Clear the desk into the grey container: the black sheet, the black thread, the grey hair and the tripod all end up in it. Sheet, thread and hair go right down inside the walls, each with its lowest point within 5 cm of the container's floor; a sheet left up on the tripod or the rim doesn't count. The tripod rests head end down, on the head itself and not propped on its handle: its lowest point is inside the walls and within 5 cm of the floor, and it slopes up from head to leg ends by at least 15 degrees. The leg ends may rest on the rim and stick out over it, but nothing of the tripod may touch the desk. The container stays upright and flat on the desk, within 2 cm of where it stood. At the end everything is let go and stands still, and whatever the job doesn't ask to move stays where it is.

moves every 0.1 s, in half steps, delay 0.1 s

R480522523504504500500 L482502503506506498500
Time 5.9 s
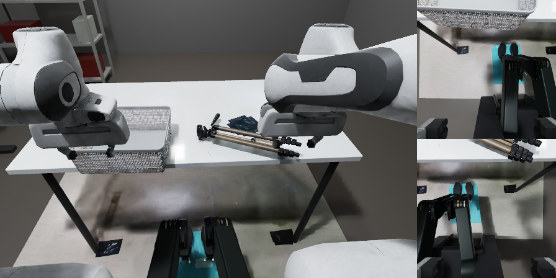C539 R554602369498600499600502506078e562520255 L428600357501600500600499508078e438522240

R463542546506506498500 L464502506510514497500
R439570572510508499489 L441504506516520497500
R433578582510512499489 L435506506518524497500
R430576586512512499493 L435506508520524495500
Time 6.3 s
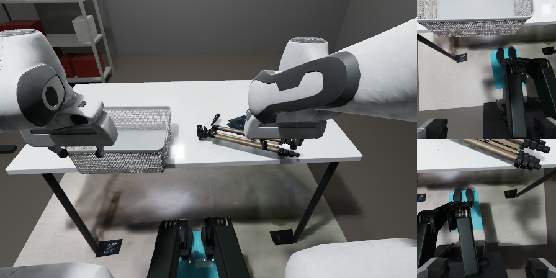C539 R544613381499600506600501500061e560516270 L418601359504599510600497494078e436522239

R430576586512512497500 L433506506518524495500
R430574588512512497489 L433504508518524495500
R432576586512512497500 L435504508518524495500
R434576586512512497490 L435508510518526495500
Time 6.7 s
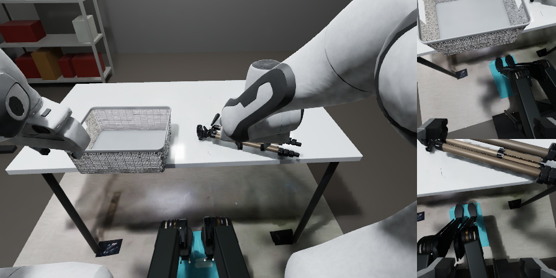C539 R529629398501599514600500491050e555515297 L404601360510597522597495476078e432523238

R434576586512512497500 L437508512518526495500
R432576586512510497490 L435506512518524495500
R432576590512510497500 L435504512518524495500
R432576588512512497490 L437504512518524495500
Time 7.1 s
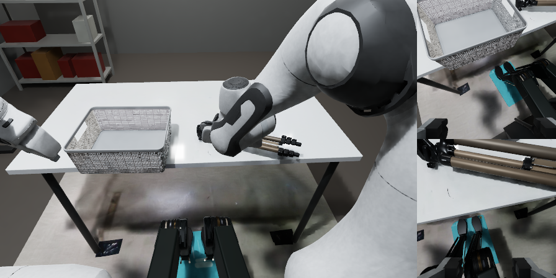C539 R515645415504598522599500484035e550524322 L391603362518593532591497458078e425523239

R432576588514512497500 L437504512518524495500
R434574586514512497490 L451504511514520495500
R436574584512512497500 L463504508510514497500
R449558569510508497494 L484502507504506498500
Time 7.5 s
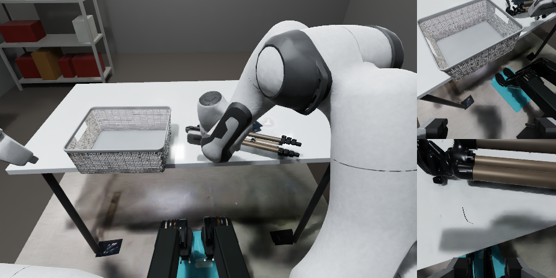C539 R501661431508595529597500475023e541537340 L381603363525589539584500446078e418524241

R460544554508506497500 L494500504
R484518525504504498500
R497502510
R504496500
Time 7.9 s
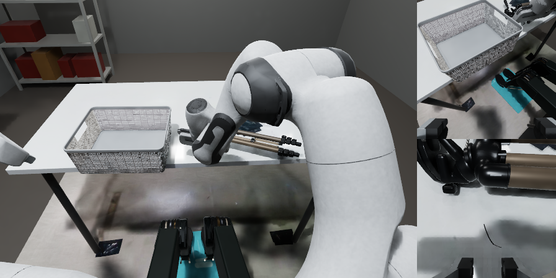C539 R496667438509594533596500472025e535546346 L380603364526588540584500445078e417524241

hold
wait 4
R502504504
R503508508
R503510514
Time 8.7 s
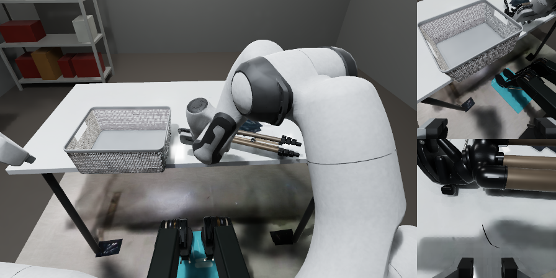C539 R497667438510594532596500472025e535546346 L380603364526588539584500445078e417524241

R503510516
R503510514
R503510512
R501510512
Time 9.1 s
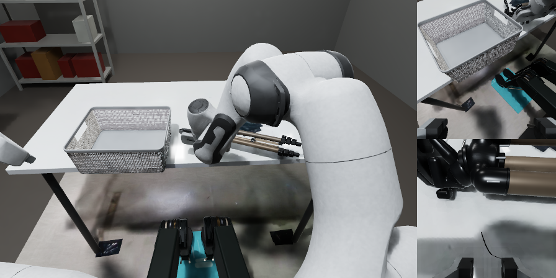C539 R498669441510594532596499472025e535548348 L380603364526588539584500445078e417524241

R501508514500500500494
R501508512500500500494
R503510512
R503510512
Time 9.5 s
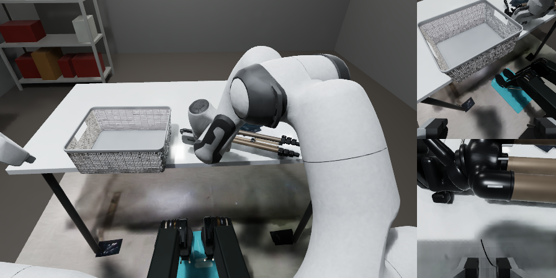C539 R498670443510594533596499472018e535550350 L380603364526588539584500445078e417524241

R503510514
R501506512
R501508510
R501510508
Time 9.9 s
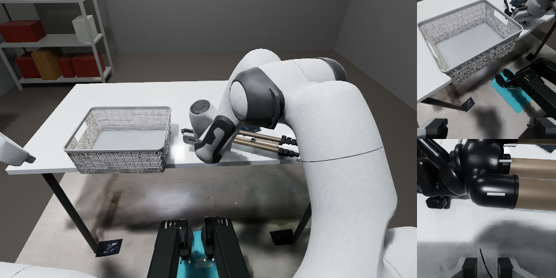C539 R499672445510594533596499472018e535552351 L380603364526588539584500445078e417524241

R502510506
R500508504
R498506502
R498506502
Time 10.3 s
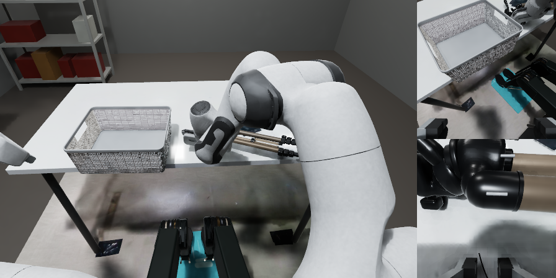C539 R499674446510594532596499472018e535553352 L380603364526588539584500445078e417524241

R498506502
R498506502
R498510502
R500500500
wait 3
R498504502
R498508504
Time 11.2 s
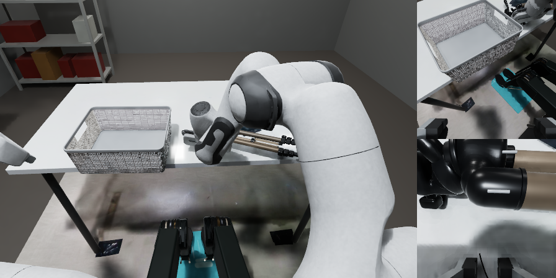C539 R499674446510594533596499472018e535554352 L380603364526588539584500445078e417524241

R498508504500500502495
R498508504500500502495
R500508502500500500495
R500502498500500500495
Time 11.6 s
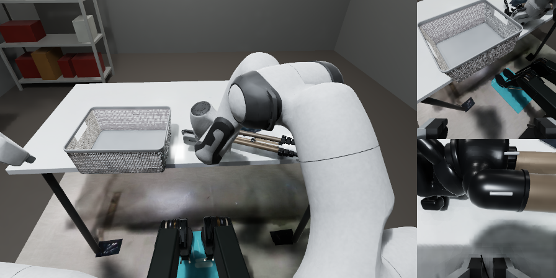C539 R499674446509594533596500472011e535554352 L380603364526588539584500445078e417524241

R502502498500500500495
hold
R502502498500500500496
hold
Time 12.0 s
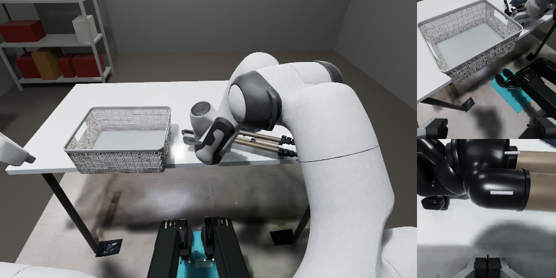C539 R499674446509594533596500472002e535553351 L380603364526588539584500445078e417524241

R499478492
R497456488498500498509
R478422493
R462410500
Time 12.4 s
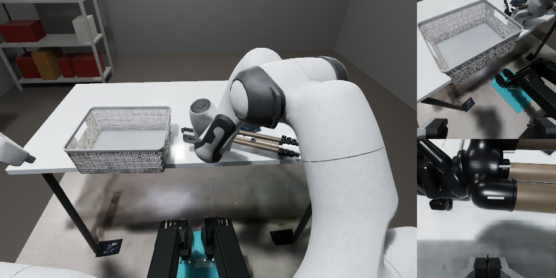C539 R498666445510594533596500472002e536549349 L380603364526588539584500445078e417524241

R462426504
R472448506
R488480505
R496494504
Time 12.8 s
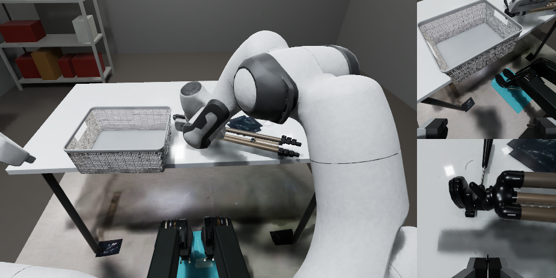C539 R491655445510594532596499472002e536544345 L380603364526588539584500445078e417524241

hold
hold
R498498502
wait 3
R488464499500496502500
R478428497498494504500
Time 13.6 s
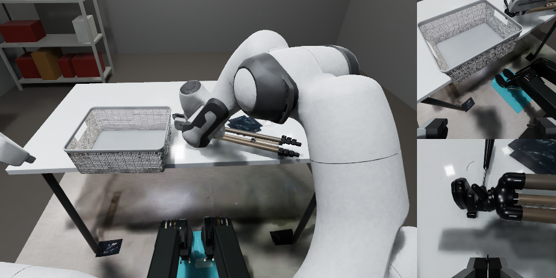C539 R491653446509594533596500474002e536542344 L380603364526588539584500445078e417524241

R453394489494492504500
R435390482490490503500
R397432479490488503500
R379468480490488503500
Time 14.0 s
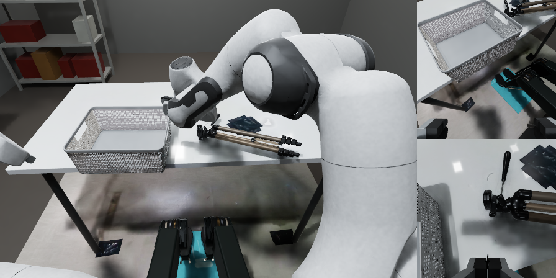C539 R477632443503596529598502481002e536539340 L380603364526588539584500445078e417524241

R363504481492490503500
R363512483492490505500
R369512484492490503500
R369512482492490503500
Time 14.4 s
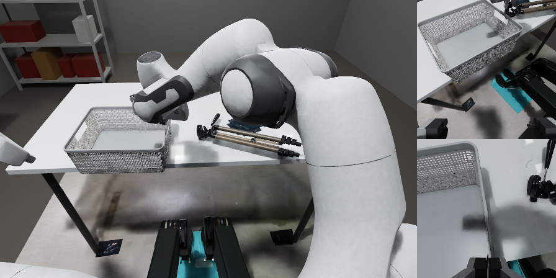C539 R449634438498597523599505489002e526548343 L380603364526588539584500445078e417524241

R369526484492490503500
R373540484492488503500
R406572492492490503500
R434588496494490504500
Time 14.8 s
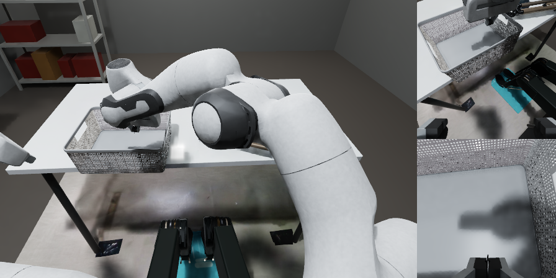C539 R423643433493598516600508497002e515565346 L380603364526588539584500445078e417524241

R474602502496492504500
R490604503496492504500
R498582502496494502500
R498560502498496502500
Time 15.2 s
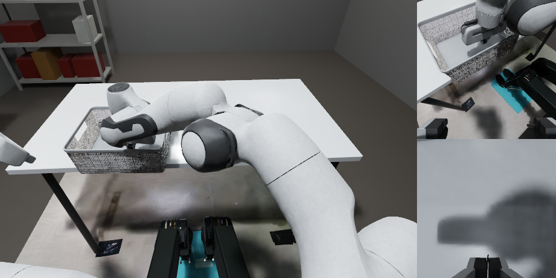C539 R420664434490599512600510502002e510580349 L380603364526588539584500445078e417524241

R496522500500498502525
R496508498500498500525
R498498500500500500515
hold
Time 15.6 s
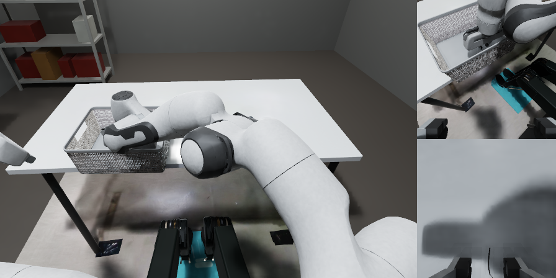C539 R420667434489599512599511503028e509584349 L380603364526588539584500445078e417524241

hold
hold
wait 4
R504464496
R509428491500498498500
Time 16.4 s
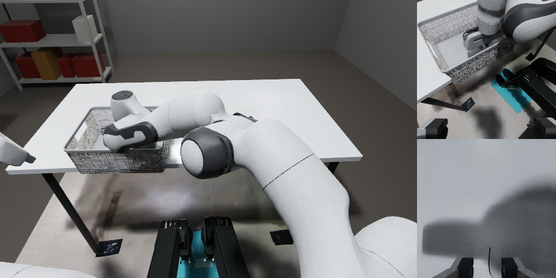C539 R420666434489599512599511503025e510580349 L380603364526588539584500445078e417524241

R517384483
R523370479498498498500
R553386491498498498500
R580404501498496496500
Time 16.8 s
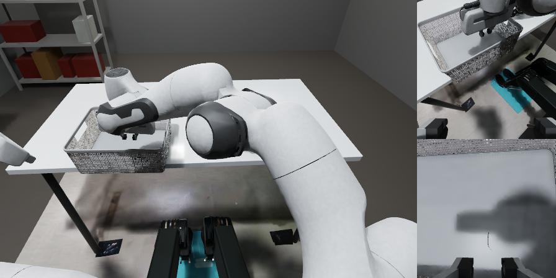C539 R424641432491599513600509504025e516564346 L380603364526588539584500445078e417524241

R613450517
R627484524498496500500
R630516528
R628522530500496500500
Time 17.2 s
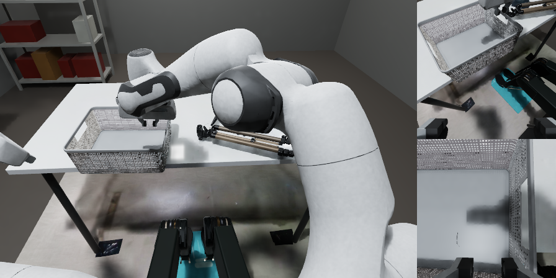C539 R450635438492599512600507506025e528549345 L380603364526588539584500445078e417524241

R624520530
R624518530500498498500
R626520532
R624520532500496500500
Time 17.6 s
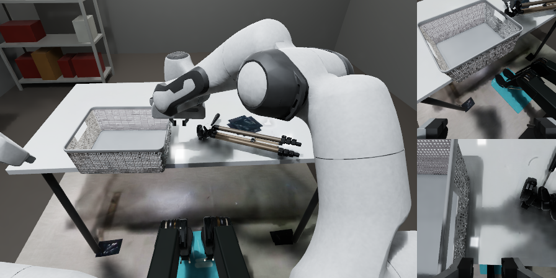C539 R476639445494599512600505507025e539544346 L380603364526588539584500445078e417524241

R624520530
R626520532500498498500
R624518532
R622518532500496498500
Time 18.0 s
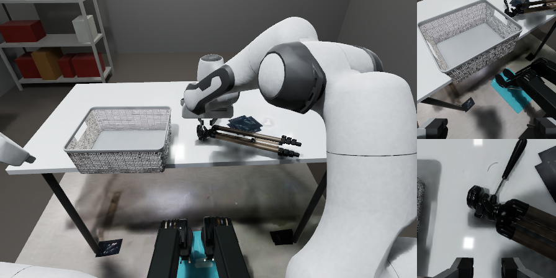C539 R500643452495599513600504508025e548543347 L380603364526588539584500445078e417524241

R624520532
R626522534
R622522536500496500500
R620520538
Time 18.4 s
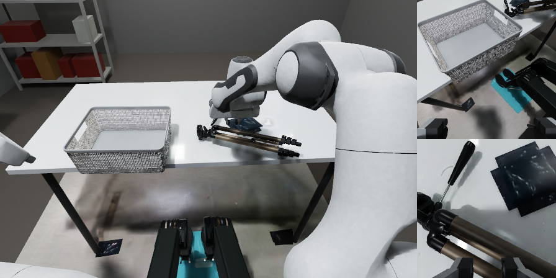C539 R530648460496599513599503510025e558545350 L380603364526588539584500445078e417524241

R620520538500498500500
R624520538500498500500
R624522536500496498500
R622526536
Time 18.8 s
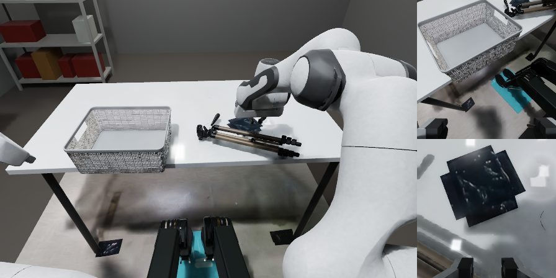C539 R557652467497599514599501512025e567551354 L380603364526588539584500445078e417524241

R606540533500496500500
R590550530
R551554519
R523550510500498500500
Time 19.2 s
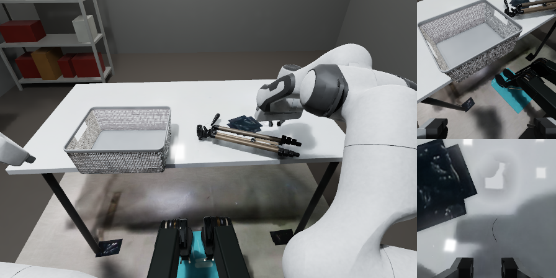C539 R576662473498599513599501513025e573559358 L380603364526588539584500445078e417524241

R502524504
R500506502
R502494500
hold
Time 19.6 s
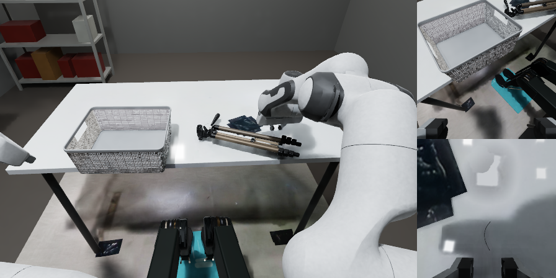C539 R576665474498599514599500514025e574563360 L380603364526588539584500445078e417524241

hold
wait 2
R495514512500500500495
R492530526500500500495
R490538533500500500495
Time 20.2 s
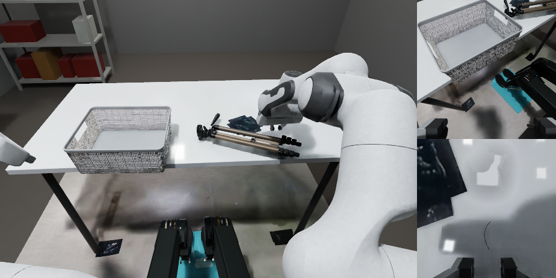C539 R576667475497599514599501514014e574566361 L380603364526588539584500445078e417524241

R494534530
R499518518500502498495
R499512510500502498495
R498512504
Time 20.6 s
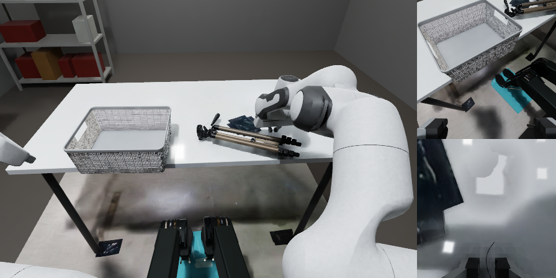C539 R575672479498599514599500513011e573573364 L380603364526588539584500445078e417524241

R500510502
R502508502
R500506502
R500506502
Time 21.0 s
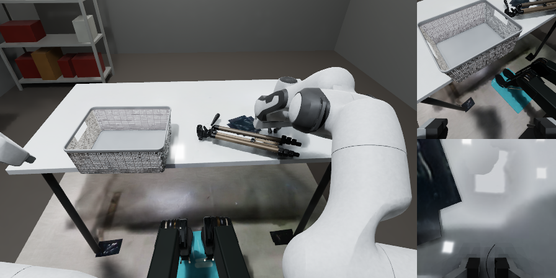C539 R575674479498599514599500513013e572574364 L380603364526588539584500445078e417524241

R500506502
R500506504
R500508504
R500508502500500500495
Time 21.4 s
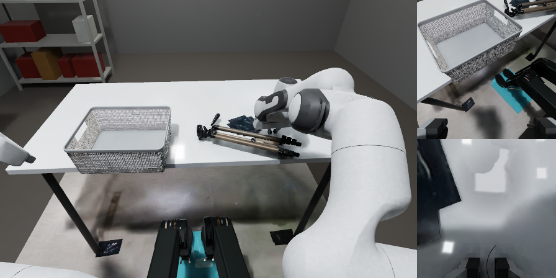C539 R575674479498599514599500513013e572575364 L380603364526588539584500445078e417524241

R500508502500500500495
R502508500500500500495
R504508500
R502508500
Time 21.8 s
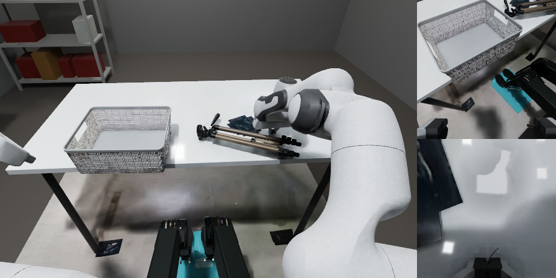C539 R574674479498599514599500513000e572574364 L380603364526588539584500445078e417524241

R502508500
R502506500
R502506500
R500484496
R500460494
R483424491
R463406490
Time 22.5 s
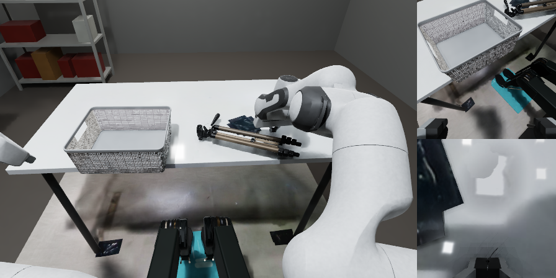C539 R574667479498599514599500514000e572570363 L380603364526588539584500445078e417524241

R457424489
R466450492
R488482497
R498494500
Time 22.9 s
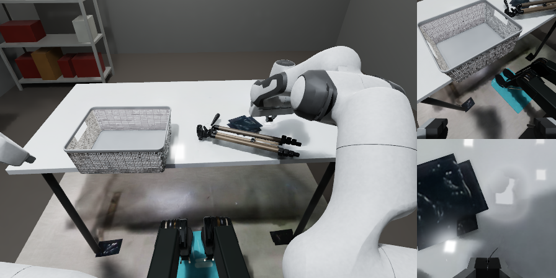C539 R568656477498599514599500514000e569561360 L380603364526588539584500445078e417524241

hold
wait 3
R461488487
R425478475498502502500
R386466461496502502500
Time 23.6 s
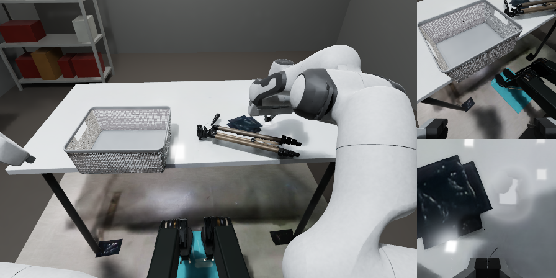C539 R560654475497599513599501513000e567558358 L380603364526588539584500445078e417524241

R380462458496502502500
R381464456496502502500
R379464456496502502500
R379464456496502504500
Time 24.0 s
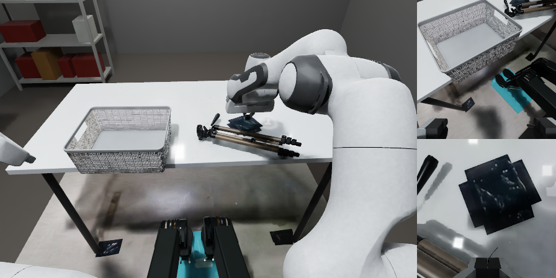C539 R534646467496599510599503512000e558550354 L380603364526588539584500445078e417524241

R379464456
R380466458498504502500
R381466456496504502500
R378464458
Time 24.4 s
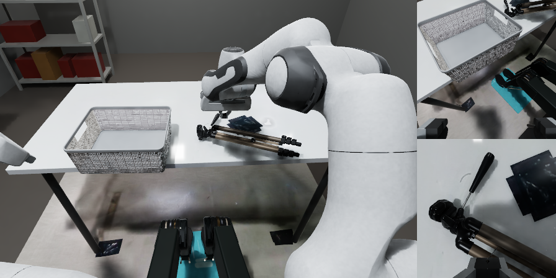C539 R508639458494599508599505510000e549545349 L380603364526588539584500445078e417524241

R380462460496502502500
R378462460496502502500
R378464462496502504500
R380464462496504504500
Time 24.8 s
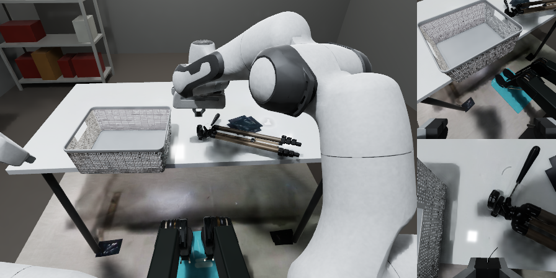C539 R482631449492600505599508509000e540544346 L380603364526588539584500445078e417524241

R380466462
R378466462496502502500
R376464464
R376478464496504502500
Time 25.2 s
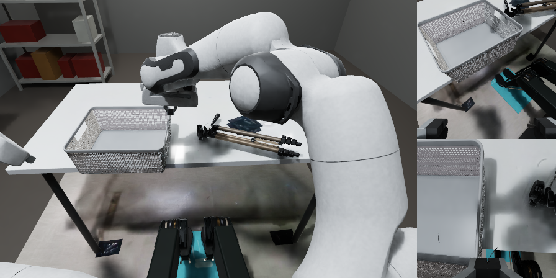C539 R456623440490599503599510508000e530547345 L380603364526588539584500445078e417524241

R376492464496504502500
R390532469496502502500
R405558476496502502500
R433586486496504502500
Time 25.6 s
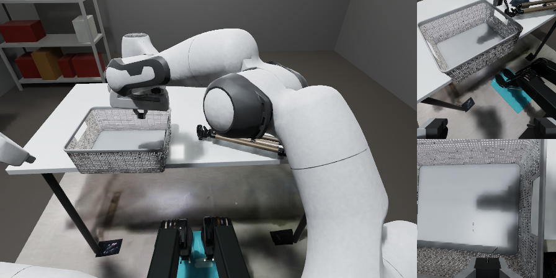C539 R432628432488599499599512505000e520557345 L380603364526588539584500445078e417524241

R448596491
R460602491500502504500
R462604492
R464602492498502502500
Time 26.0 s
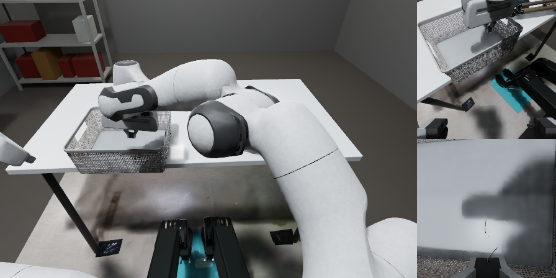C539 R423649430486599498599514504000e513571348 L380603364526588539584500445078e417524241

R464600494498502502500
R470578496
R478558499500502502500
R490522501500502500526
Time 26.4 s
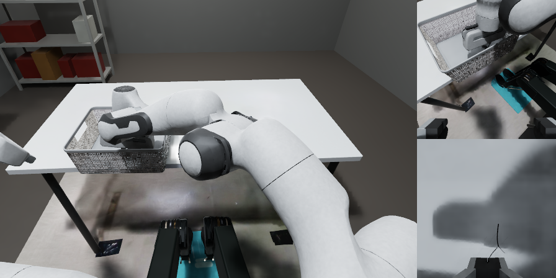C539 R417667428485599497599515503000e508584348 L380603364526588539584500445078e417524241

R498506504500500500526
R502498502500500500517
hold
hold
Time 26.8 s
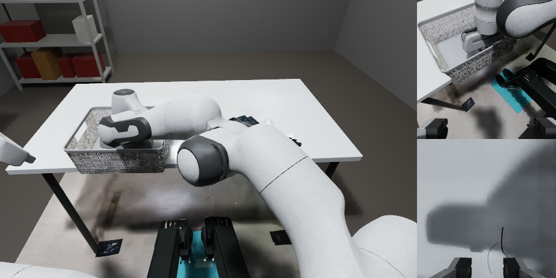C539 R417668428485599496599515502024e507587348 L380603364526588539584500445078e417524241

hold
hold
R512464505500504500500
R520430507500510498500
R533388510498514496500
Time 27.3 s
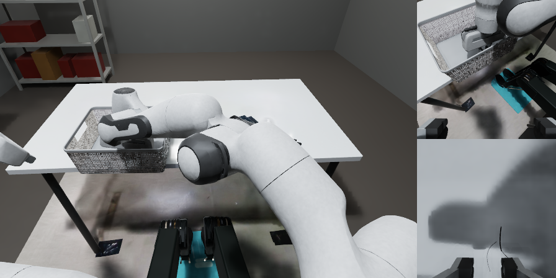C539 R418661429485599497599515499025e509582348 L380603364526588539584500445078e417524241

R538378508498516496500
R557390520498518496500
R576404527498518496500
R602440537498520496500
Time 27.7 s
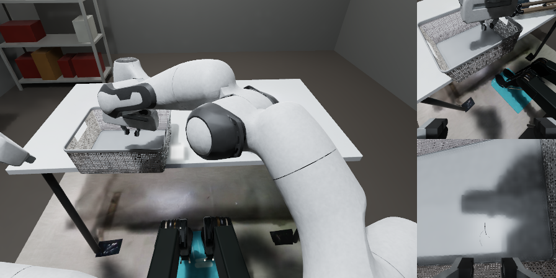C539 R430637434488599498598512486025e516564347 L380603364526588539584500445078e417524241

R616466540500520496500
R624500540500520496500
R620512542500518498500
R619516544498516498500
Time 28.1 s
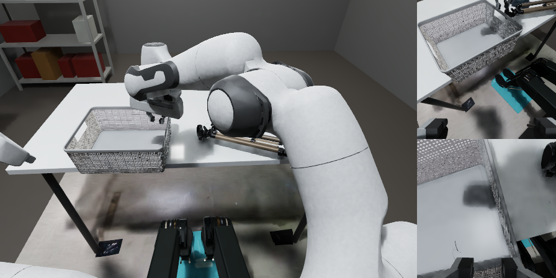C539 R455634443490600499596509472025e526553347 L380603364526588539584500445078e417524241

R619514544500516498500
R619514544500516498500
R617514544500514496500
R617516544498514496500
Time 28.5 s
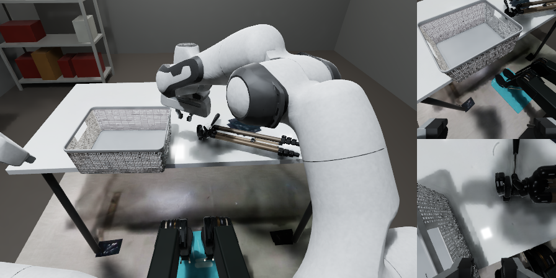C539 R481637452492600500592507461025e535550349 L380603364526588539584500445078e417524241

R619514546500516498500
R619516546500516498500
R619516546500516498500
R617514548498516496500
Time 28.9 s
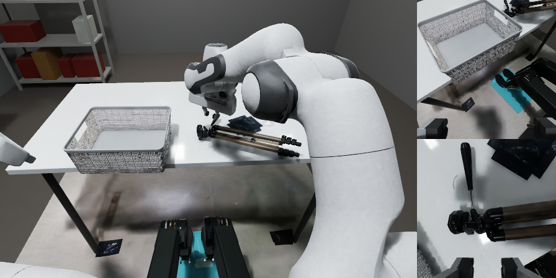C539 R507640462495600500586505449025e543551353 L380603364526588539584500445078e417524241

R617514548498516496500
R617514550500516496500
R617518548500516498500
R611530545498516498500
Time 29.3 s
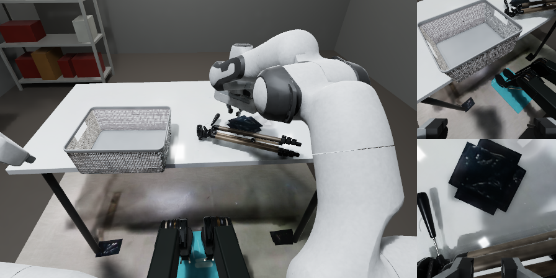C539 R533643471497600500579502439025e550557357 L380603364526588539584500445078e417524241

R605540545498516498500
R576564537500514496500
R554580528500514496500
R525572516500510498500
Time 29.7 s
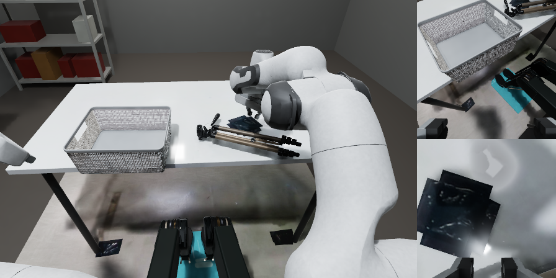C539 R551655478499600500572500430025e555568363 L380603364526588539584500445078e417524241

R517554513500506498500
R508520507
R502504504
R496498502
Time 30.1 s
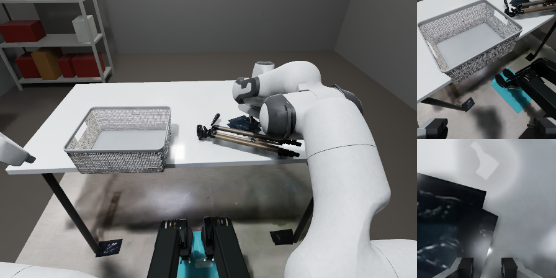C539 R553662479500600500570500429025e556574365 L380603364526588539584500445078e417524241

hold
hold
hold
R512520507511502489500
R527538514522502477500
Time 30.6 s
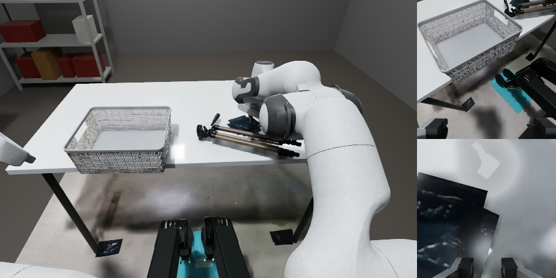C539 R554662480502600502569500428025e555575365 L380603364526588539584500445078e417524241

R521554509517500483500
R508552503504500494500
R507528508
R507514508
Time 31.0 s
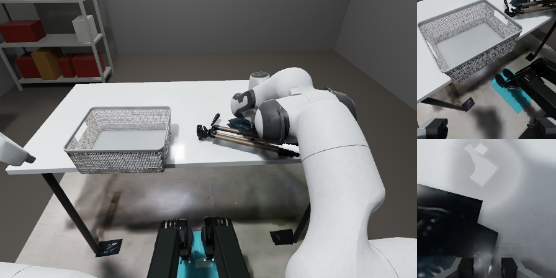C539 R557673482510599509569499428025e554577365 L380603364526588539584500445078e417524241

R500506502
R498506500
R498508500
R500508502
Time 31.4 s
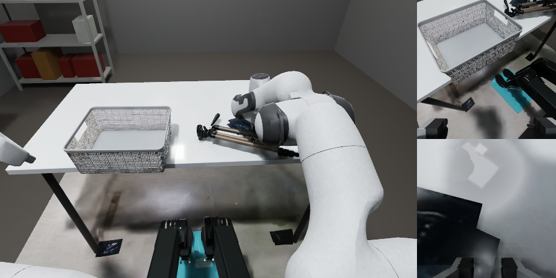C539 R557674482510599508569499428025e554580366 L380603364526588539584500445078e417524241

R500506502
R500506500
R500508500
R500510500
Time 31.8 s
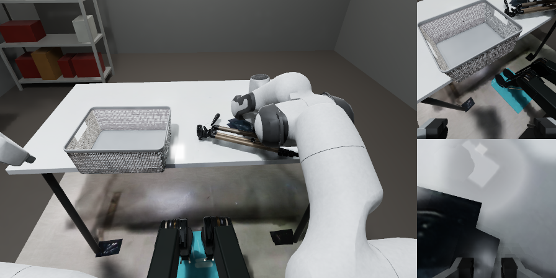C539 R557674482510599509569499428025e554580366 L380603364526588539584500445078e417524241

R500510500502500500495
R500510500502500500495
R500510498500500500495
R500510496498500500495
R500510496498500500495
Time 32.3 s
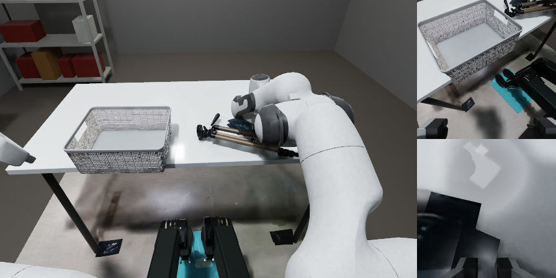C539 R557674482510599510569500428015e554580366 L380603364526588539584500445078e417524241

R500510496498500500495
R498510496500500502495
R498510496500500502495
R498510496500498500495
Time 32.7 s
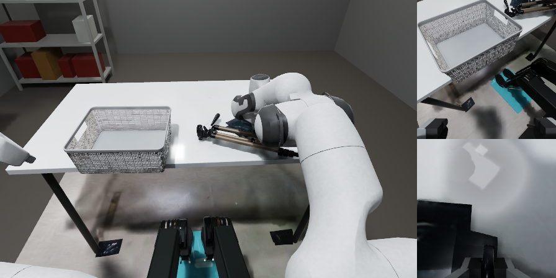C539 R557674482510599510569500428009e554581366 L380603364526588539584500445078e417524241

R500510496498498500495
R500510496498500500495
R500510496498500500508
R500510496
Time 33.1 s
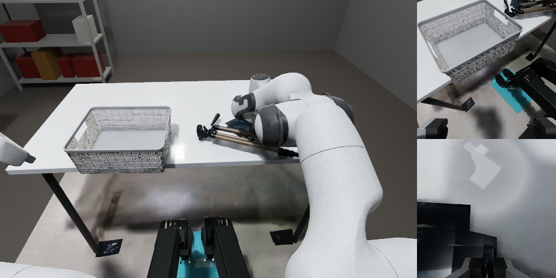C539 R557674482510599509569500428009e554581366 L380603364526588539584500445078e417524241

R500510496
R500510496
R500510496
R500510496
R500510496
R500510496
R481474491502494502490
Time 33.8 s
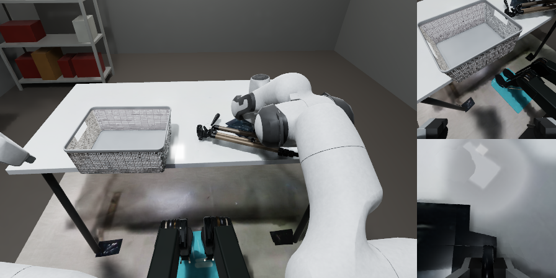C539 R557674482510599509569500428009e553578365 L380603364526588539584500445078e417524241

R463440486504490504491
R441394480508486507492
R437376476507484508492
R437378476509484509492
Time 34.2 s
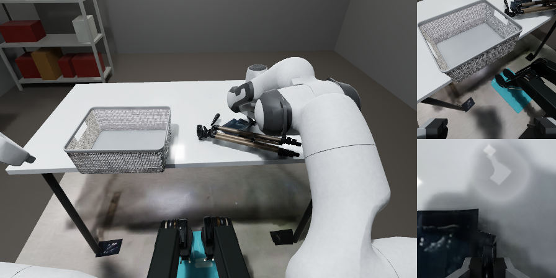C539 R547656480505599515576506435009e552565361 L380603364526588539584500445078e417524241

R437384476509484509492
R435382478509482509492
R435380478507482508492
R427388475507482508492
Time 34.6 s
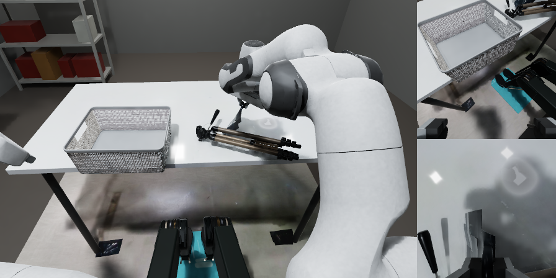C539 R533630476497598522582515445009e550548352 L380603364526588539584500445078e417524241

R418396473507482508492
R400418467507484508492
R394430465507486508492
R386456465506488506492
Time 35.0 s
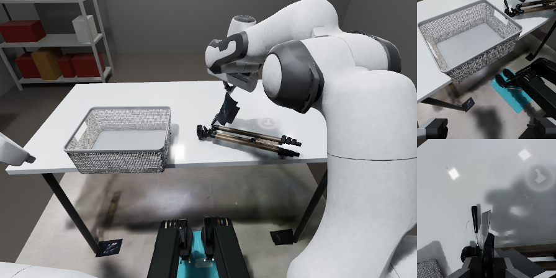C539 R516613471489596526587522455009e548540344 L380603364526588539584500445078e417524241

R382470464506490504492
R378488464506492504492
R378494464506492504492
R380498464506492504492
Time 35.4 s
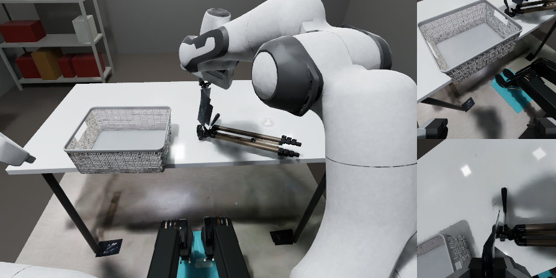C539 R487607463482594528589528464009e540537340 L380603364526588539584500445078e417524241

R378498466506492502492
R376498466506492502492
R376498468504492504492
R378496468506492504492
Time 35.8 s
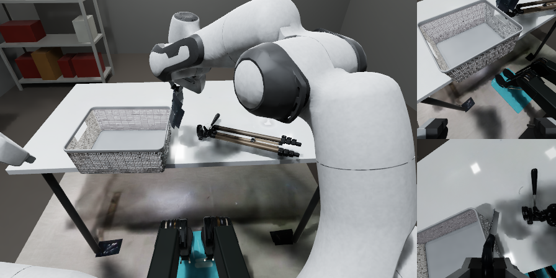C539 R461606455478593530590531471009e532540339 L380603364526588539584500445078e417524241

R380498470506492504492
R376498468506492504492
R376498468504492504492
R378496470506492502492
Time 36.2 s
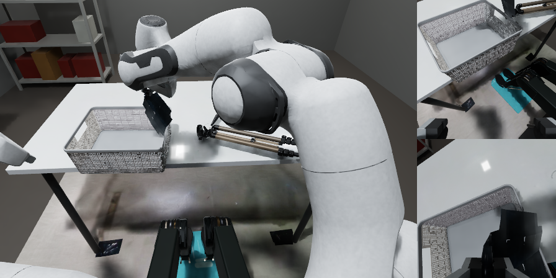C539 R435606447472591532591536478009e523546339 L380603364526588539584500445078e417524241

R376498468506492502492
R411532478504496502492
R446568491502498500492
R486592505
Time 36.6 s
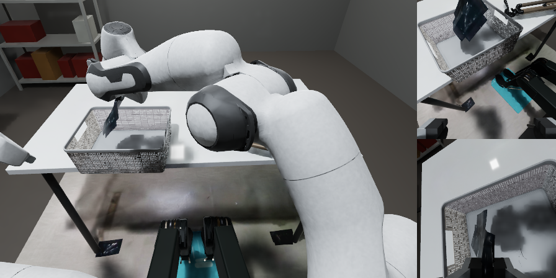C539 R416612441470590533591537482009e514555340 L380603364526588539584500445078e417524241

R494590504
R498586500
R500588500
R500590502
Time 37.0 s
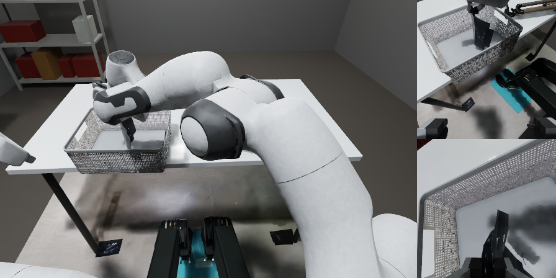C539 R415631442470590533591537483009e511563343 L380603364526588539584500445078e417524241

R500590500
R500588500
R498588500
R498568502
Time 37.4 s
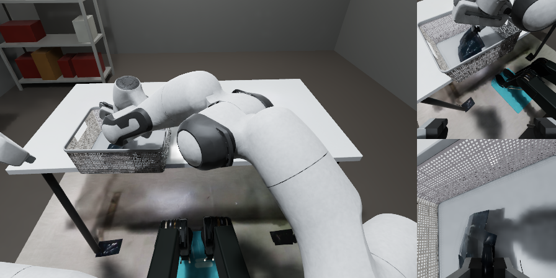C539 R415651442470590533591537483009e509571345 L380603364526588539584500445078e417524241

R498550504
R498516502500500500528
R498500502500500500528
R498494500500500500525
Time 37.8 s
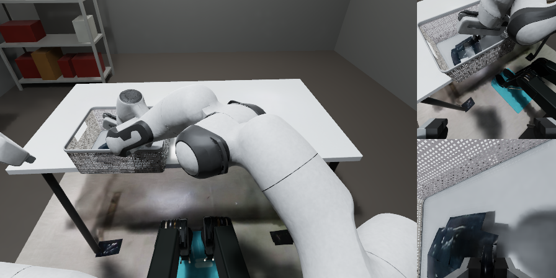C539 R415657442470589533591537483033e508576346 L380603364526588539584500445078e417524241

hold
hold
hold
hold
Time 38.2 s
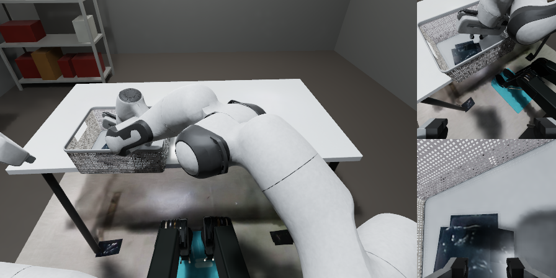C539 R415656442470590533591537483034e508575346 L380603364526588539584500445078e417524241

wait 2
R510466501502500500506
R522432503502500502506
R540390503500500500509
R548380501498498500506
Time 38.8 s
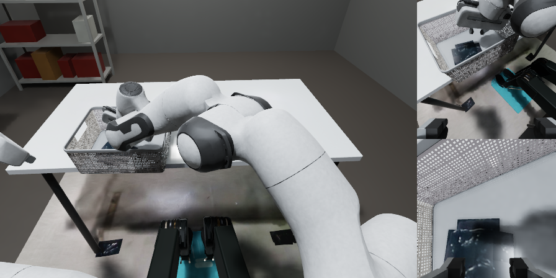C539 R419644443469589534591538483041e512566345 L380603364526588539584500445078e417524241

R574402505498490500509
R596428508500482502506
R623474516502470506500
R627496514503458510500
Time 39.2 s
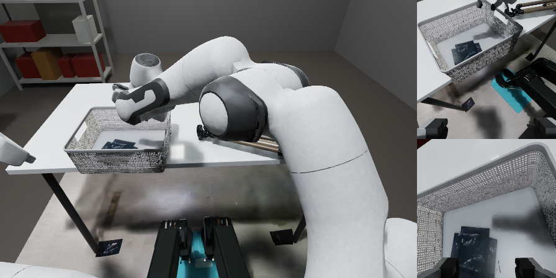C539 R437627445465588531592538494050e526550344 L380603364526588539584500445078e417524241

R629520514503456512500
R627524516503460510500
R623524514503462510500
R619524512503462510500
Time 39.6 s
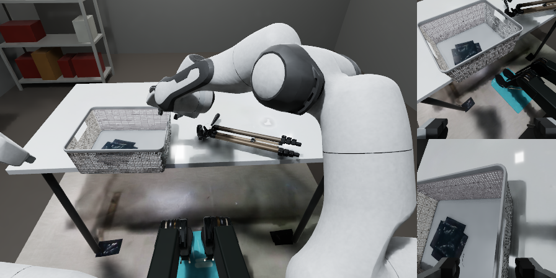C539 R464632449452585521587544522050e548546349 L380603364526588539584500445078e417524241

R623524516503460510500
R625524516501460508500
R621522516501462510500
R621522518503462510500
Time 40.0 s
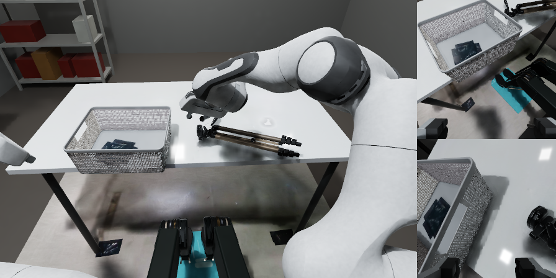C539 R491637452444582508575547546050e567549352 L380603364526588539584500445078e417524241

R621524520503460510500
R623524520503460508500
R623520520503462508500
R623522520503462508500
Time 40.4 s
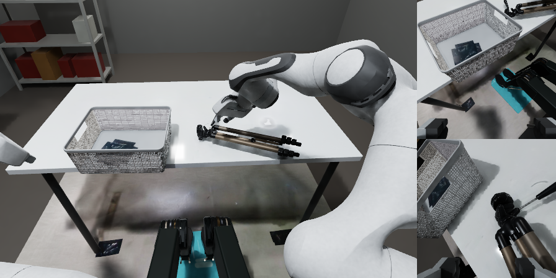C539 R517643456439579493556549566050e581556354 L380603364526588539584500445078e417524241

R621522520503462508500
R621524522501462508500
R593518518502470506500
R571512515502478504500
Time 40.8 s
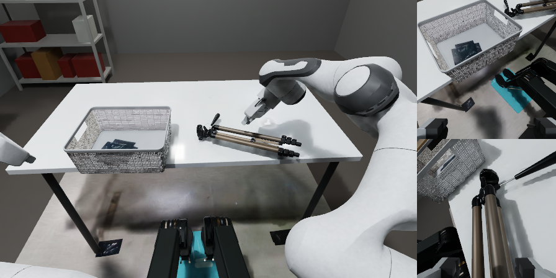C539 R542647459438575479535551579050e588566357 L380603364526588539584500445078e417524241

R528506508502488500500
R506500504
R496500502
hold
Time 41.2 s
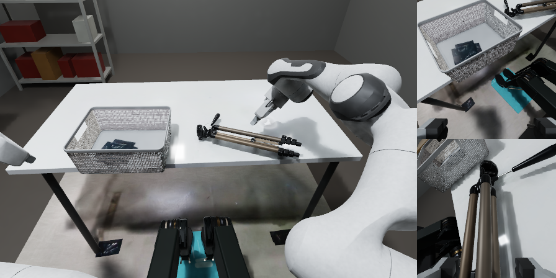C539 R545648460439575476530550581050e589571358 L380603364526588539584500445078e417524241

R504500500
hold
hold
hold
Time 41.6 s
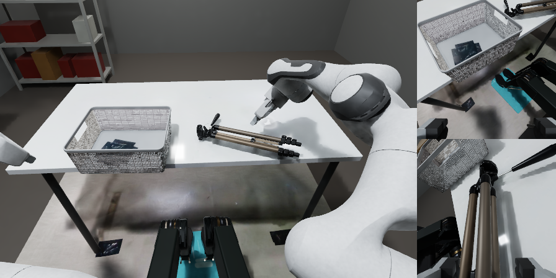C539 R545648460439576476531550581050e589571358 L380603364526588539584500445078e417524241

hold
R490514495
R479528491498500502500
R463546486496502502493
R459552485496502502493
R467542488498502502495
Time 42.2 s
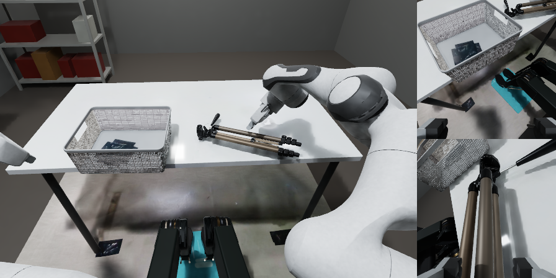C539 R539656457438574475530552580036e588572359 L380603364526588539584500445078e417524241

R477528490
R492512495498502500460
R496502498498500500460
R500500502500500500478
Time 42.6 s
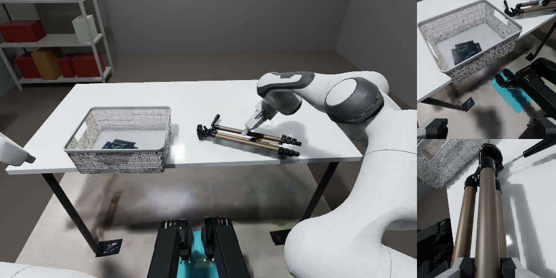C539 R536660456438574475531553579021e587573360 L380603364526588539584500445078e417524241

R500500502500500500480
R500500502500500500480
R500500502500500500480
hold
hold
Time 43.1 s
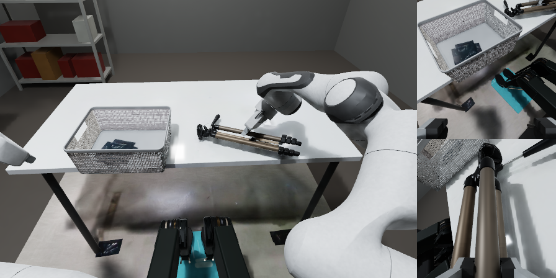C539 R536660456438574474531553579021e587573360 L380603364526588539584500445078e417524241

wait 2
R480466495
R461432489
R437386482
R431370480
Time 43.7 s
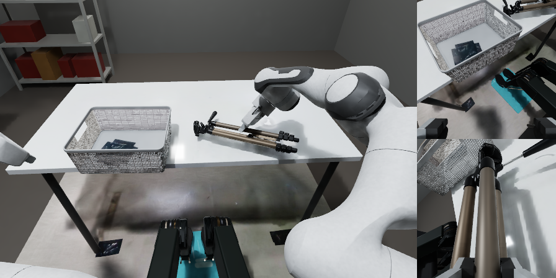C539 R529648455438574475530553579021e585567358 L380603364526588539584500445078e417524241

R425376477
R423386475
R407404474502508496490
R396418471505516490490
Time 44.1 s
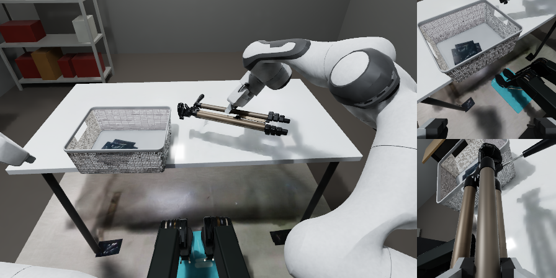C539 R512624451438575476532552579021e579552352 L380603364526588539584500445078e417524241

R380448468509534481490
R372466466514546473490
R368486465518550469490
R366496463516546471490
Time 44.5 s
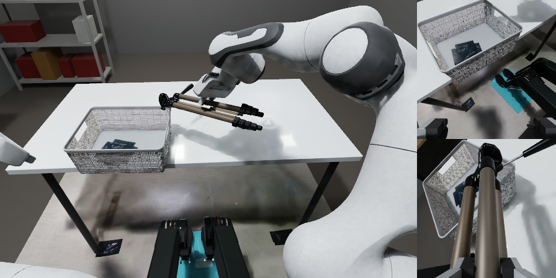C539 R485615444448585499561538569021e565539344 L380603364526588539584500445078e417524241

R370502470516546471490
R373502474516546471490
R377496474516546471490
R425494487511528481490
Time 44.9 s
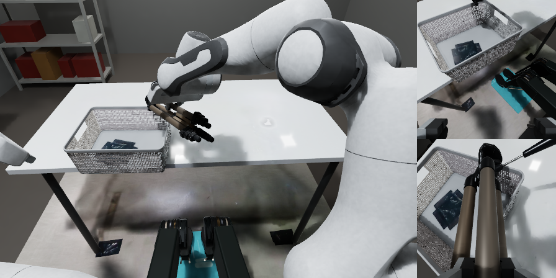C539 R457616437469593521586518548021e545535338 L380603364526588539584500445078e417524241

R426496491511530479490
R412496490514540477490
R360492469518548469490
R374492466514538477490
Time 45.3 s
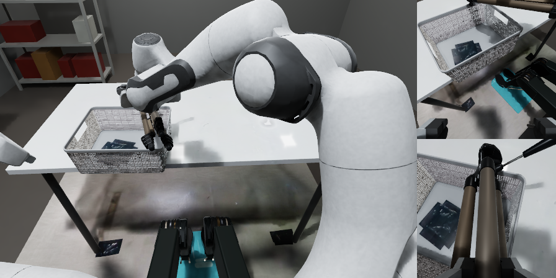C539 R436616431491594534597500525021e528539336 L380603364526588539584500445078e417524241

R434492498511528481490
R485494519507512492490
R495496508502504496490
R500492498
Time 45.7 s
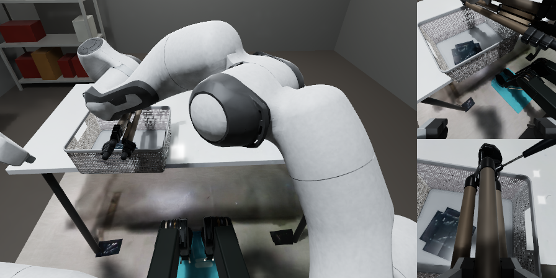C539 R427616430504592539599491513021e516547335 L380603364526588539584500445078e417524241

R506494502
R504496502
R502496500
R502496500
hold
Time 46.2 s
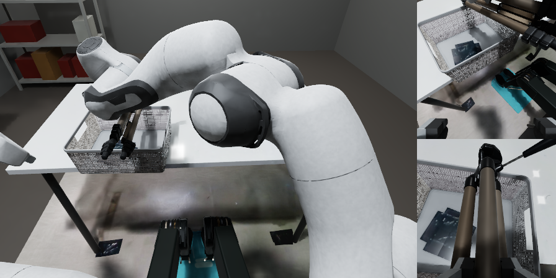C539 R427615430504592539599490513021e516547335 L380603364526588539584500445078e417524241

hold
hold
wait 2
R500526502490500499490
R502554502480500499490
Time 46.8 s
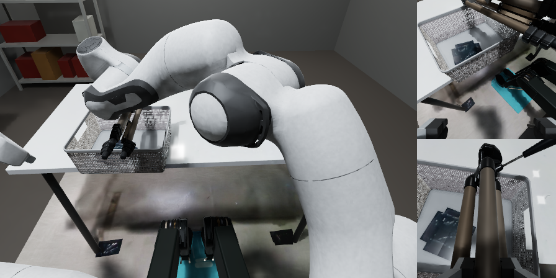C539 R428616430504593537599490513021e515549336 L380603364526588539584500445078e417524241

R500582506468500498490
R497588510462500498490
R495570508470500498490
R493552510484500499490
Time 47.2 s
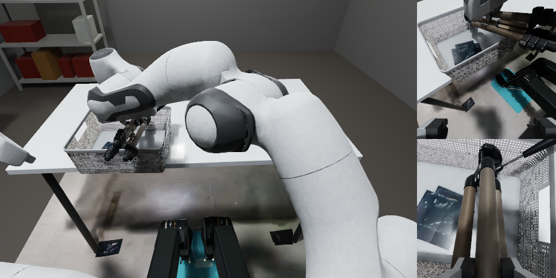C539 R429633431506599515599492515021e513559342 L380603364526588539584500445078e417524241

R496534506494500500490
R498526502492500499490
R498516502494500500524
R500510500498500500524
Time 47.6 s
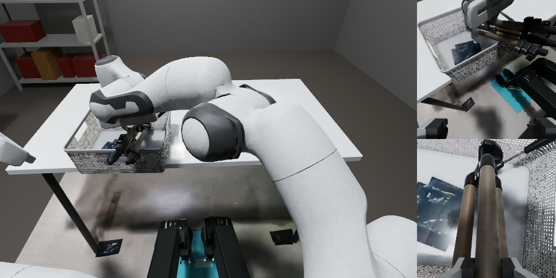C539 R428639432506599511598492515021e511566345 L380603364526588539584500445078e417524241

R500504498500500500524
R500506498
R500508500
R500508500
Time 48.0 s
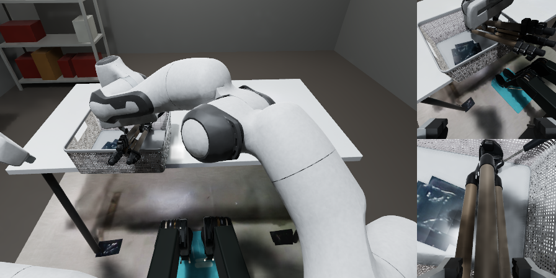C539 R428639432506599511598492516043e511567345 L380603364526588539584500445078e417524241

R500506498
R500506498
hold
hold
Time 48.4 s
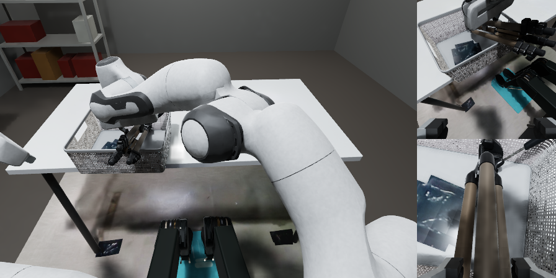C539 R428639432506599511598492515043e511565344 L380603364526588539584500445078e417524241

hold
R502462494
R503422486
R531386462498500500512
R554386441498500500512
R560418446498500500512
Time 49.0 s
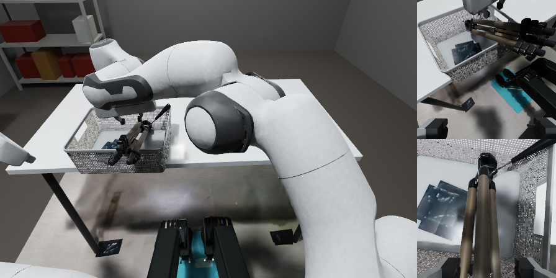C539 R433620426507599511598492515056e515554340 L380603364526588539584500445078e417524241

R543442459500500500505
R515480481
R504498494
R500504500
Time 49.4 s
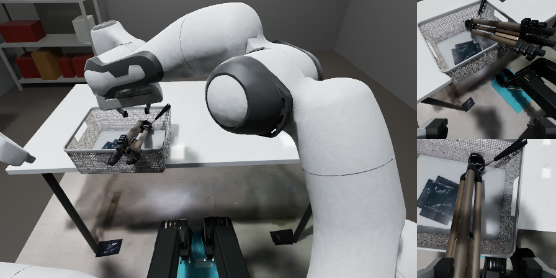C539 R438612421507599511598491516059e522542335 L380603364526588539584500445078e417524241

hold
hold
hold
hold
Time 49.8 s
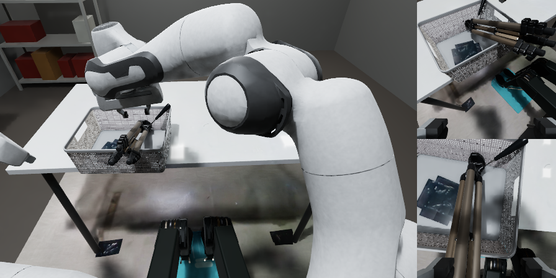C539 R438612421507599511598492515059e522542335 L380603364526588539584500445078e417524241

hold
hold
hold
hold
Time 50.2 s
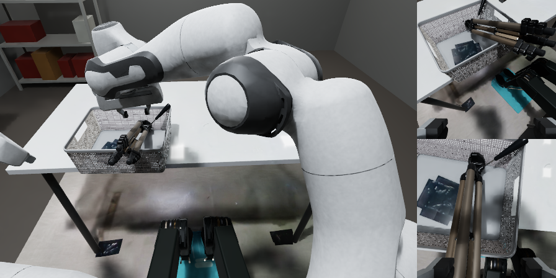C539 R438612421507599511598492515059e522542335 L380603364526588539584500445078e417524241

hold
hold
hold
hold
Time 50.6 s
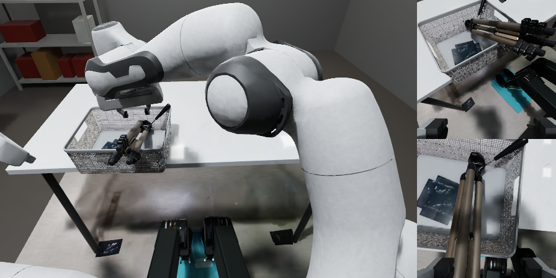C539 R438612421507599511598492515059e522542335 L380603364526588539584500445078e417524241

hold
hold
hold
hold
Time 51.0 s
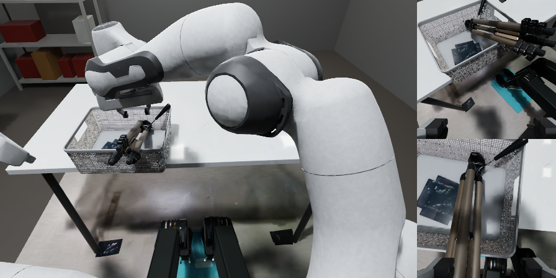C539 R438612421507599511598492515059e522542335 L380603364526588539584500445078e417524241

done
